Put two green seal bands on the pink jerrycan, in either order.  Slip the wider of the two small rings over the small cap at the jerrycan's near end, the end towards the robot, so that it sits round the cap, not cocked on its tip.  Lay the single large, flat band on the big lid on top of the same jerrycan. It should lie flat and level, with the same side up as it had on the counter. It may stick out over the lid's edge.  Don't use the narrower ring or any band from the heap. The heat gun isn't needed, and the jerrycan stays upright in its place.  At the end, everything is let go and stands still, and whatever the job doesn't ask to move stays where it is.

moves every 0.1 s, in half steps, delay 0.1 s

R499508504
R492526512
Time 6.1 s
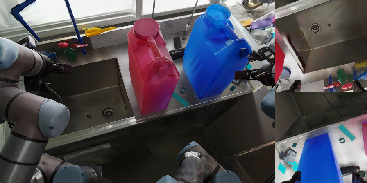C561 R609647348499588548400497504087 L425644351501588548400500502087

R478556526
R461592540
R441626550498502499500
R419656553
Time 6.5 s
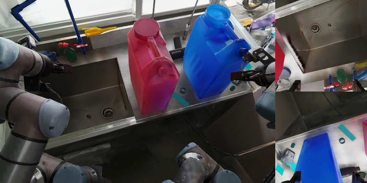C561 R607653351499588548400497504087 L425644351501588548400500502087

R395676549501504498500
R375686538504504499500
R361686523506504500500
R359676505508504501500
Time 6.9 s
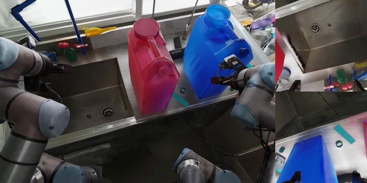C561 R596672357500588548400498505087 L425644351501588548400500502087

R367658489508504501500
R384630480508502503500
R410596478506502502500
R441562482
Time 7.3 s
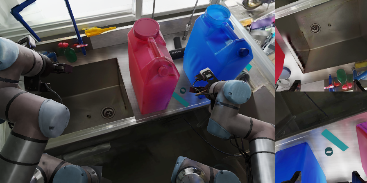C561 R580692357501586551400497506087 L425644351501588548400500502087

R466536488
R481518494
R491510497
R496504499
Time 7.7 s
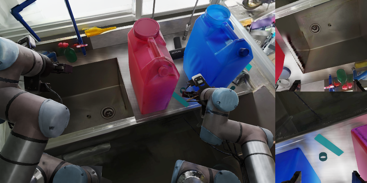C561 R575697355501585552400496507087 L425644351501588548400500502087

hold
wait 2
R501504504
R503510516503502499500
R507522534
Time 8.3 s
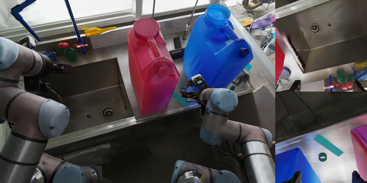C561 R574698355501585552400496507087 L425644351501588548400500502087

R509536556505506497500
R510554575508508496500
R512570591508510494500
R509586598510510495500
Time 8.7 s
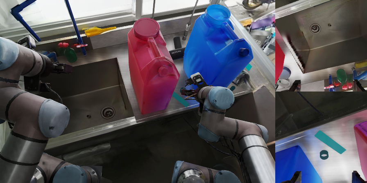C561 R575702361502584554400497509087 L425644351501588548400500502087

R506600599513510494500
R501612596513512494500
R496618585515512494500
R492620573514512496500
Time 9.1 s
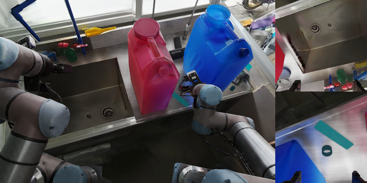C561 R576713373507582557401499513087 L425644351501588548400500502087

R488614559514512496500
R489604545511510498500
R489588532509508499500
R491566520507506498500
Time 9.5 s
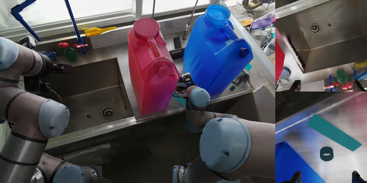C561 R575726381511578561402500518087 L425644351501588548400500502087

R494542511
R496524505
R497512503
R497506501
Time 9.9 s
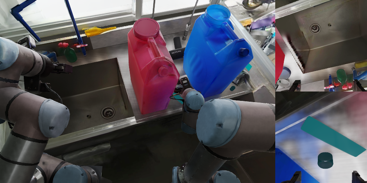C561 R575733383513577563402500520087 L425644351501588548400500502087

hold
hold
hold
hold
R502510507500500500468
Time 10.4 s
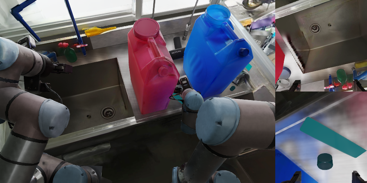C561 R574733383513577563402500520087 L425644351501588548400500502087

R502520513500500500468
R503526516500500500468
R504532520
R505536523500500500475
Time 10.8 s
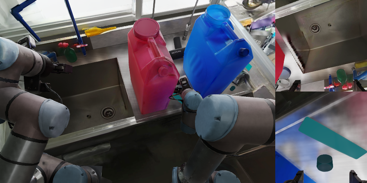C561 R574735384513577563402500520073 L425644351501588548400500502087

R505534523500500500490
R507536523
R507538523
R505536523
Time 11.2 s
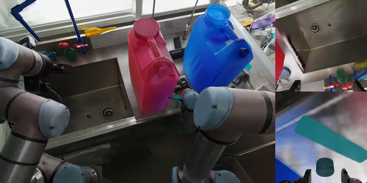C561 R575739387513577563402500520055 L425644351501588548400500502087

R505526516
R502516511
R502508507500500500460
R501502504500500500460
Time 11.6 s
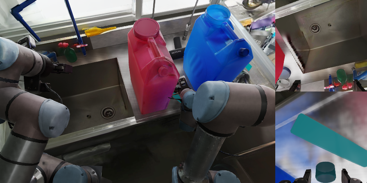C561 R575743389513577563402500520056 L425644351501588548400500502087

R501500503500500500460
hold
R502500501500500500460
R500500500500500500460
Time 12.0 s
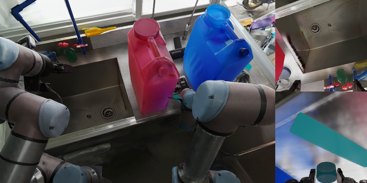C561 R575743389513577563402500520040 L425644351501588548400500502087

R500476500500500500460
R500452500500500500460
R506408483509502503490
R510372465518506504490
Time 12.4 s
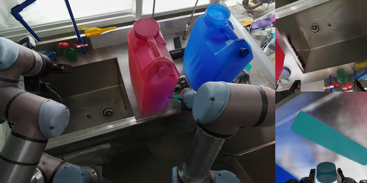C561 R575741389513577563402500520040 L425644351501588548400500502087

R514346446526510505490
R516330434530512504490
R512368445524510504490
R514364441526510505490
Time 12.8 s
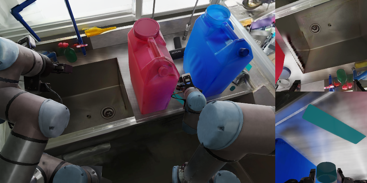C561 R577724384514571569403497523040 L425644351501588548400500502087

R514360439526510505490
R514344433530512504490
R516332427532512505490
R511370443526510505490
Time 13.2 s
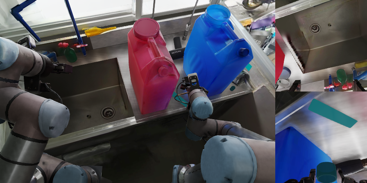C561 R578707377516563576404492527040 L425644351501588548400500502087

R514366441526510505490
R512362439528512505490
R514346433530512504490
R516332427532514505490
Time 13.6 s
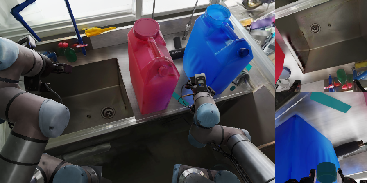C561 R580689370519554582405487530040 L425644351501588548400500502087

R514370441526510505490
R514366439526510505490
R515358437528510505490
R514342433530512504490
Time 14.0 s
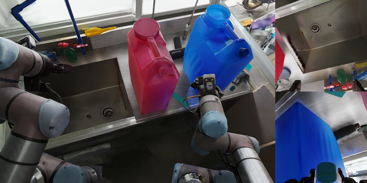C561 R582672362522544587407482533040 L425644351501588548400500502087

R516330427532514505490
R513366443527510503490
R514362439527512503490
R515358437528512503490
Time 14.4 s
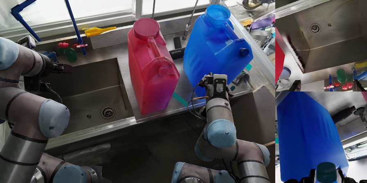C561 R583653355526533591409476535040 L425644351501588548400500502087

R510386451522508503490
R508418463516506503490
R503452478508504501490
R502476488
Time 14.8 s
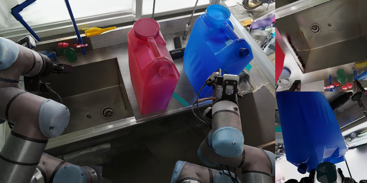C561 R585640349529525592411471536040 L425644351501588548400500502087

R500488494
R501494496
R501496498
hold
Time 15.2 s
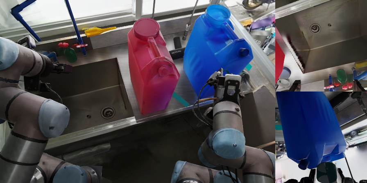C561 R585638348530524592411471536040 L425644351501588548400500502087

hold
R489498502501496498490
R460496512502486494490
R416494522504472489490
R365494530506456481490
R315496530511442474490
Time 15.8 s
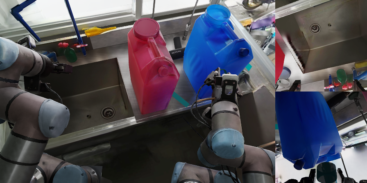C561 R581637349525523594409473531040 L425644351501588548400500502087

R275500521514434471490
R252504502517430470490
R252510483518432472490
R274512468517438476490
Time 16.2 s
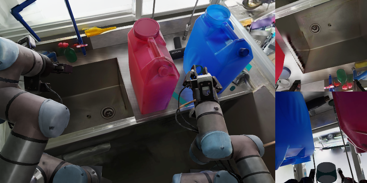C561 R556637352502516599402483505040 L425644351501588548400500502087

R324512466513452481490
R383508473508468488490
R431504481506482494490
R463502490503490497490
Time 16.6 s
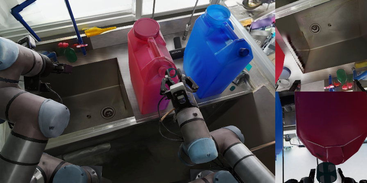C561 R534638349482512598402491483040 L425644351501588548400500502087

R483500494
R492500497
hold
hold
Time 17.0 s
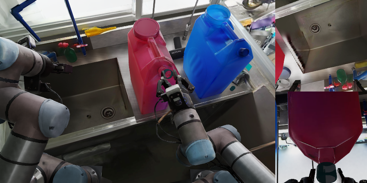C561 R530639348480511597402492480040 L425644351501588548400500502087

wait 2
R499500502
R499502504
R498502506
R498504506
R498504506
R497504508
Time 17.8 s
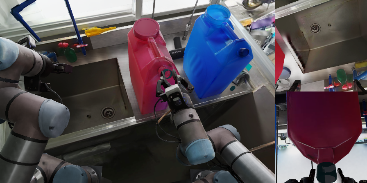C561 R530639349479511597402492480040 L425644351501588548400500502087

R497502508
R497502508
R500502506
R500502506
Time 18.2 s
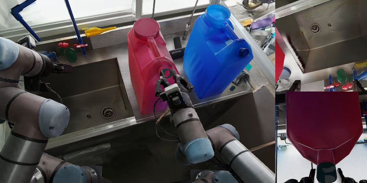C561 R530639349479511597402492480040 L425644351501588548400500502087

R501502504
R500504506
R498504506
R498506506
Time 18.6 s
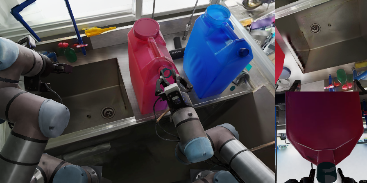C561 R530640350479511597402492480040 L425644351501588548400500502087

R498506506
R500506506
R501504504
R501504504
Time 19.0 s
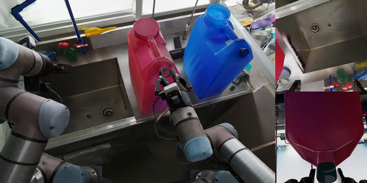C561 R529640351479511597402492480040 L425644351501588548400500502087

R501506504
R498506506
R498508506
R498508506
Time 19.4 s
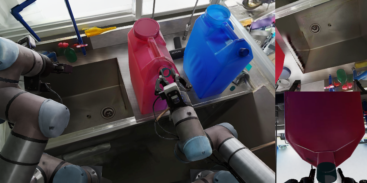C561 R529641351479511597402492480040 L425644351501588548400500502087

R498508506
R500506506
R500506506
R500506506
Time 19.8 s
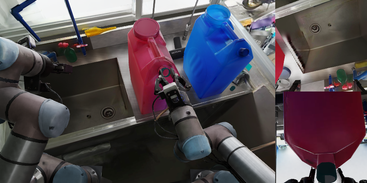C561 R529641352479511597402492480040 L425644351501588548400500502087

R500508506
R498508506
R498508506
R498508506
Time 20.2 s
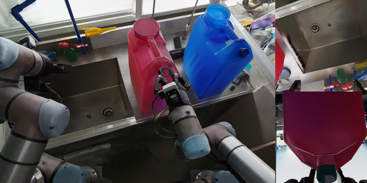C561 R529642353479511597402492480040 L425644351501588548400500502087

R500508506
R500506506
R500506506
R500506506
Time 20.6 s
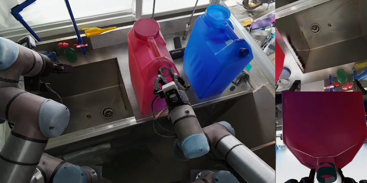C561 R529643353479511597402492480040 L425644351501588548400500502087

R498508506
R498508506
R498506506
R500506506
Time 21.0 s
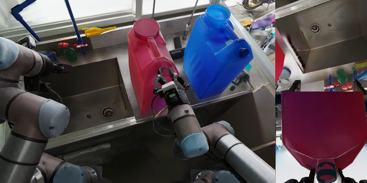C561 R529644354479511597402492480040 L425644351501588548400500502087

R501504504
R501506504
R501506504
R501506504
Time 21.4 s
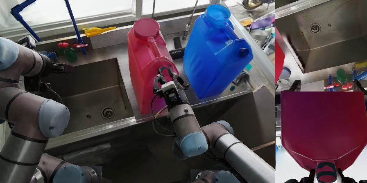C561 R528644355479511597402492480039 L425644351501588548400500502087

R498506506
R498506506
R498506506
R500506506
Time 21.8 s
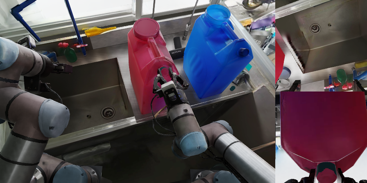C561 R528645355479511597402492480039 L425644351501588548400500502087

R501504504
R501504504
R500500500
hold
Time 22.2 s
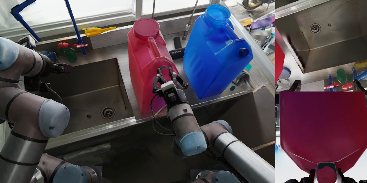C561 R528645356479510597402492480039 L425644351501588548400500502087

hold
hold
hold
R500500500500500500514
R500498500500500500514
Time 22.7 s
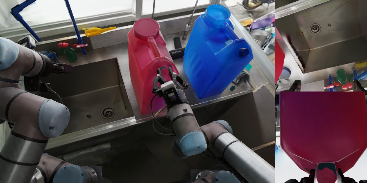C561 R528645355479511597402492480039 L425644351501588548400500502087

R500500500500500500514
R500500500500500500514
R502486494500500500514
R504472489
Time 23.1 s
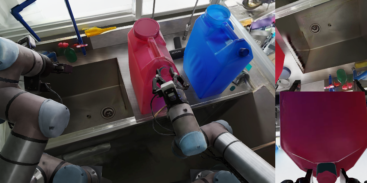C561 R528645355479511597402492480052 L425644351501588548400500502087

R506446475
R510424465
R508434469
R508450477
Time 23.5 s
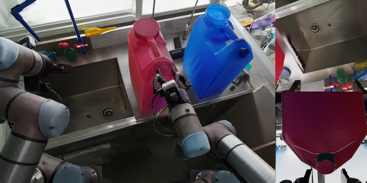C561 R529640353479511597402492480053 L425644351501588548400500502087

R504470487
R503486492
R501492496
hold
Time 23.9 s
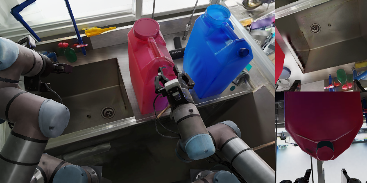C561 R529635351479511597402492480053 L425644351501588548400500502087

hold
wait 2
R502498507
R505496523499498502500
R510494546494496504500
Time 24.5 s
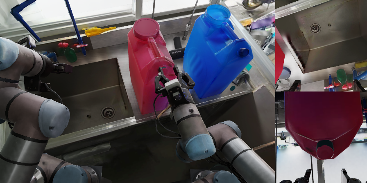C561 R529635351479511597402492480053 L425644351501588548400500502087

R518490572491494508500
R529486594486492510500
R545480610485490514500
R560474615482490517500
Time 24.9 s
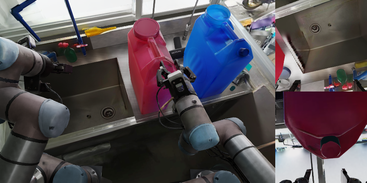C561 R531633358477513596403489478053 L425644351501588548400500502087

R573468614483488520500
R583466604483490520500
R586464590487490521500
R579466571489492520500
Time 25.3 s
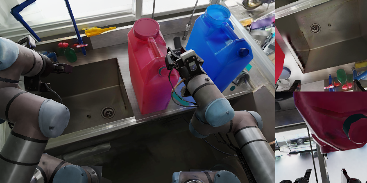C561 R539630372471518594405481475053 L425644351501588548400500502087

R563472551490494516500
R543482534494496511500
R525490519496498507500
R513496511
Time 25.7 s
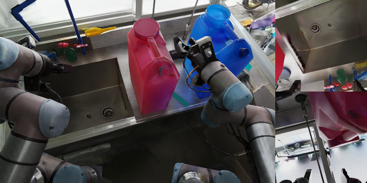C561 R547626379468520593407473473053 L425644351501588548400500502087

R507498504
R503500503
hold
hold
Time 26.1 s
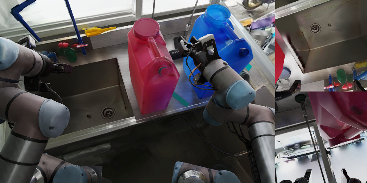C561 R548626380467520592408472473053 L425644351501588548400500502087

hold
R503508503501498498500
R508528513497498495500
R515556524494496487500
R525594538487496481500
R534634550482494473500
R542672557477490467500
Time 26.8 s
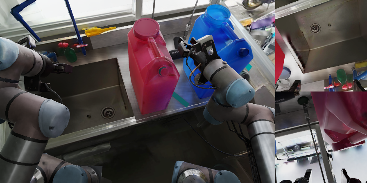C561 R550631382467523591407475473053 L425644351501588548400500502087

R548706557473486461500
R554734552470480458500
R557758545468476457500
R543704529476480466500
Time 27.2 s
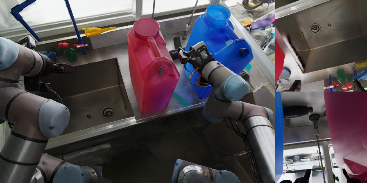C561 R555654389467538586406487470053 L425644351501588548400500502087

R543714517475476468500
R541722503473472468500
R541744491471466467500
R538758475470462469500
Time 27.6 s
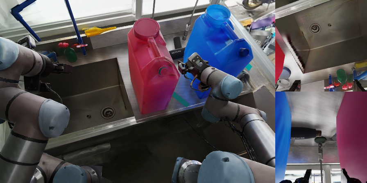C561 R561681393466552578408497462053 L425644351501588548400500502087

R528700474476468477500
R522694461477468480500
R517686451478466484500
R514690441479464487500
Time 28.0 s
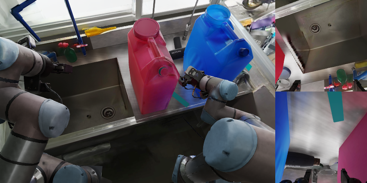C561 R565707390462564567414502449053 L425644351501588548400500502087

R507684435480462489500
R504668434482464490500
R498644436485468493500
R496614444489474496500
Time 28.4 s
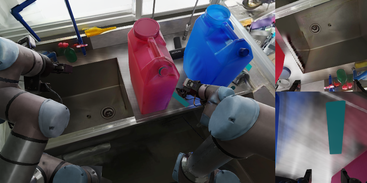C561 R566729383457572555423502437053 L425644351501588548400500502087

R496582456492480497500
R498552470496488499500
R498530480498492499500
R498516489
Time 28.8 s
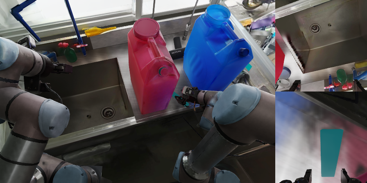C561 R566740378453574548429500430053 L425644351501588548400500502087

R498508493
R499504497
hold
hold
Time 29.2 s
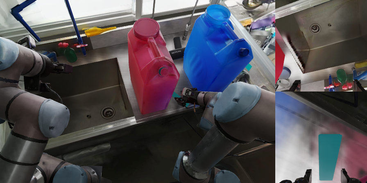C561 R566742377453574547430500429053 L425644351501588548400500502087

hold
R499502497
R499504497
R497506497
R497508497
R497508497
R497508497
R495508496
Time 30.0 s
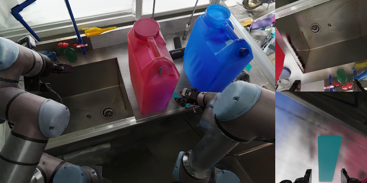C561 R566742377453574547430500429053 L425644351501588548400500502087

R495508496
R497508497
R496508499
R498508499
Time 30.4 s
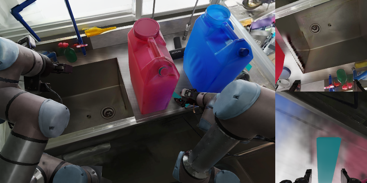C561 R565743376452574547430500429053 L425644351501588548400500502087

R498508499
R498508499
R498508499
R499508497
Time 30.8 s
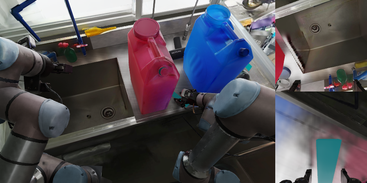C561 R565744376452574547430500429053 L425644351501588548400500502087

R499510497
R499510497
R499510497
R501510498
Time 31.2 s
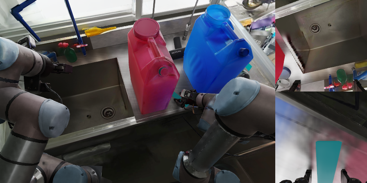C561 R565745376452574547430501429054 L425644351501588548400500502087

R500500500
hold
R500498500
hold
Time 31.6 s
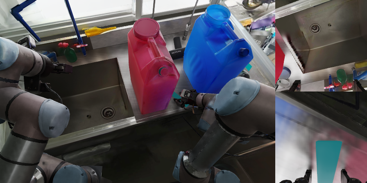C561 R565745376452574547430500429053 L425644351501588548400500502087

hold
R499500502502500501460
R499502502502500501460
R499504502502500501460
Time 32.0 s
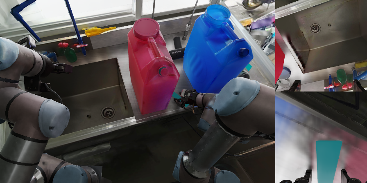C561 R565745377452574547430500429053 L425644351501588548400500502087

R500506500
R501506498500500500460
R502502494498500499467
R503498492498500499470
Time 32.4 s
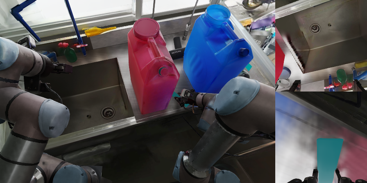C561 R565744377452573548430501429030 L425644351501588548400500502087

R502498494498500499470
R502498494498500499470
R501500496
hold
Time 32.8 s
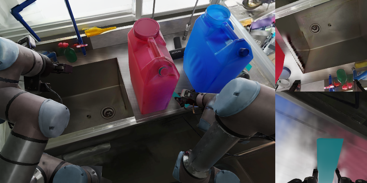C561 R565744377452574547430500429030 L425644351501588548400500502087

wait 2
R501494498
R501488498
R501468498
R498452499
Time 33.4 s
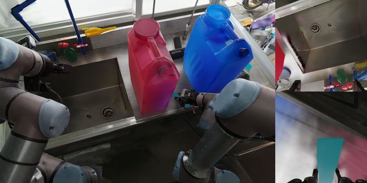C561 R565744376452574547430500429030 L425644351501588548400500502087

R497412495502502501490
R496378492506504502490
R496350488508504503490
R494332485507506504490
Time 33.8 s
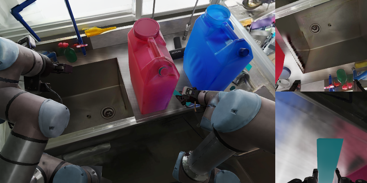C561 R565735376452574548430501429030 L425644351501588548400500502087

R495322484509506505490
R493318483507506504490
R494360485507504504490
R494358485505504504490
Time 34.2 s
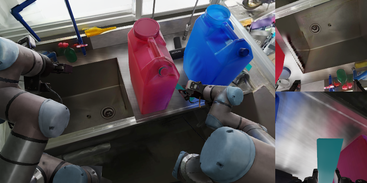C561 R565714374452571551428502431030 L425644351501588548400500502087

R494356485507504504490
R494342485507504504490
R495328484507506504490
R493320483507506504490
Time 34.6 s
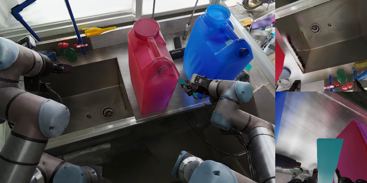C561 R564697372452569554427502432030 L425644351501588548400500502087

R493316483507506504490
R494358485507504504490
R494358485507504504490
R494356485507504504490
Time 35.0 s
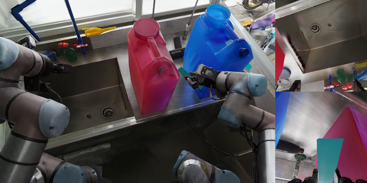C561 R563677371452567557425503434030 L425644351501588548400500502087

R494342485507506504490
R493328483507506504490
R493320483507506504490
R494316481507506504490
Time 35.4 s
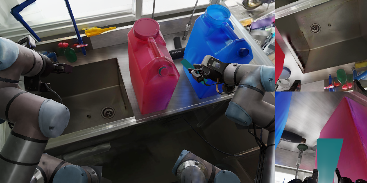C561 R563659369452564560424503435030 L425644351501588548400500502087

R494360485507504504490
R494358485507504504490
R494356485507504504490
R496386488505504504490
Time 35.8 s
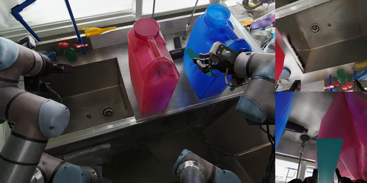C561 R562639367452562562422504437030 L425644351501588548400500502087

R496416492
R497450495
R499474497
R498488499
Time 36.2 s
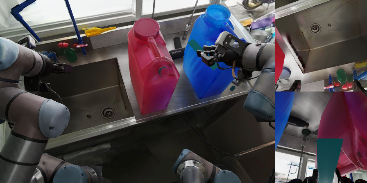C561 R562628366452560564422504438030 L425644351501588548400500502087

R500494500
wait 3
R496494507500498500490
R487488525496494499490
R471480555492486497490
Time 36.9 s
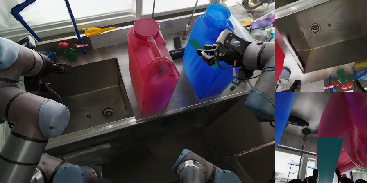C561 R562627366452560564422504438030 L425644351501588548400500502087

R445476593489478494490
R415478632485468493490
R376490665484462490490
R337510688483458488490
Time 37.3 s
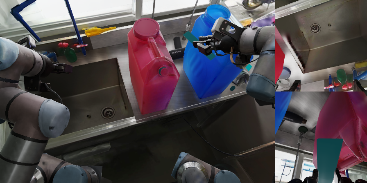C561 R556624376448563558427502432030 L425644351501588548400500502087

R362516652489468490490
R332538652489468490490
R309556646489468488490
R290570640489468488490
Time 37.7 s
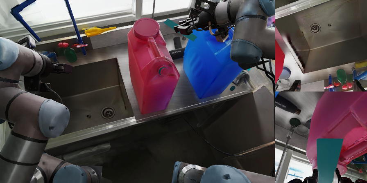C561 R539626395443569545438501421030 L425644351501588548400500502087

R329560605492474491490
R340560587494478492490
R376550559496484494490
R413536540497490495490
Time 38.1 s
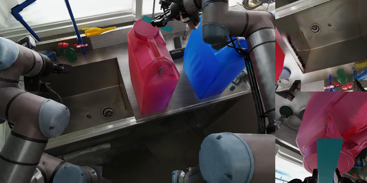C561 R518633410441573536448500415030 L425644351501588548400500502087

R444524523499494497490
R468514512
R485508508
R492504504
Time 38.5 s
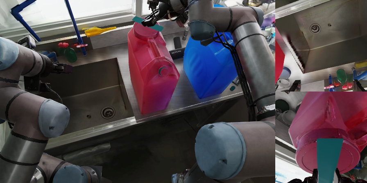C561 R509636413441574533451500413030 L425644351501588548400500502087

R495502503
hold
hold
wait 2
R500504500
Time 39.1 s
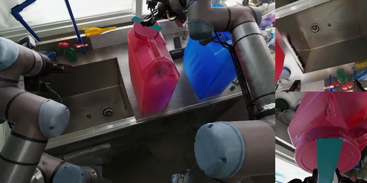C561 R508636414441574533451500413030 L425644351501588548400500502087

R502506501
R502506501
R503510499
R503510499
R503510499
R503510499
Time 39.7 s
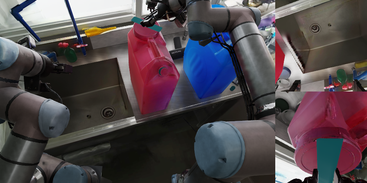C561 R508637414441574533451500413030 L425644351501588548400500502087

R503508499
R503508499
R503508499
R503508499
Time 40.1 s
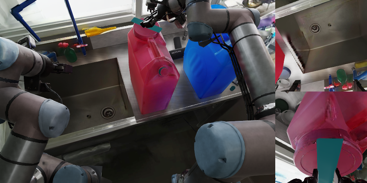C561 R508638414441574533451500413030 L425644351501588548400500502087

R503508499
R503508499
R503508499
R503508499
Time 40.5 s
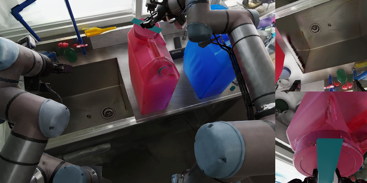C561 R508639414441574533451500413030 L425644351501588548400500502087

R503508499
R503510499
R500500500
hold
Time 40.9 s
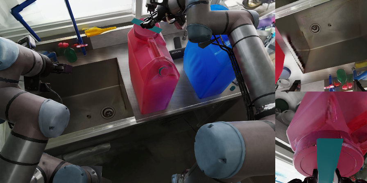C561 R508639414441573534451501413030 L425644351501588548400500502087

R500498500
R500496500
hold
hold
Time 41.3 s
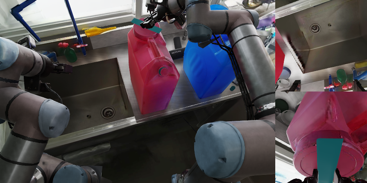C561 R508639414441574534451500413030 L425644351501588548400500502087

R503498499500500500525
R503500499500500500525
R503500499500500500525
R503500499500500500525
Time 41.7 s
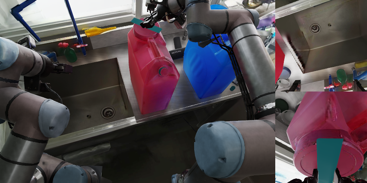C561 R508639414441574534451500413030 L425644351501588548400500502087

R503488499500500500525
R503476499500500500512
R516442491500500500532
R529408482502500501532
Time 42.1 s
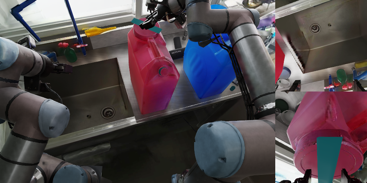C561 R508638414441574533451500413055 L425644351501588548400500502087

R540380476502500501532
R545360473502500501532
R535388478500500500524
R525420483500500500510
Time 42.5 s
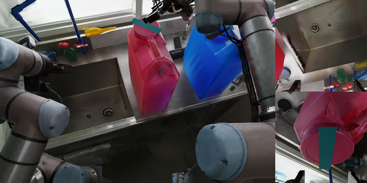C561 R513625412441574534451501413082 L425644351501588548400500502087

R514452490
R506474494
R503486497
R501492498
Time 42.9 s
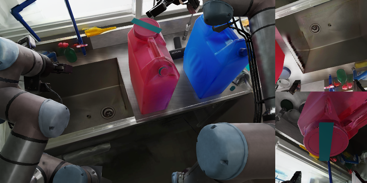C561 R515618410441574534451500413087 L425644351501588548400500502087

R501496498
hold
hold
hold
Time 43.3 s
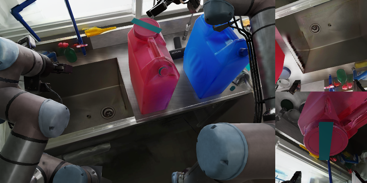C561 R515617410441574534451501413087 L425644351501588548400500502087

hold
hold
hold
hold
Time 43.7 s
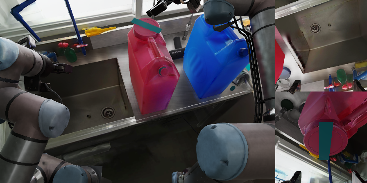C561 R515617410441574534451501413087 L425644351501588548400500502087

hold
hold
hold
hold
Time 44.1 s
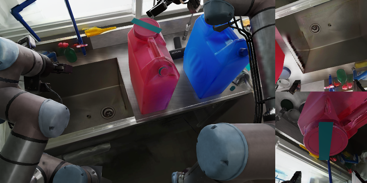C561 R515617410441574534451501413087 L425644351501588548400500502087

hold
hold
hold
hold
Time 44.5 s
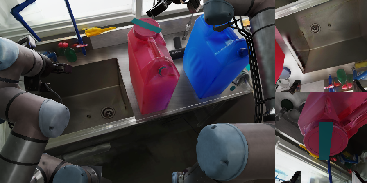C561 R515618410441574534451501413087 L425644351501588548400500502087

done
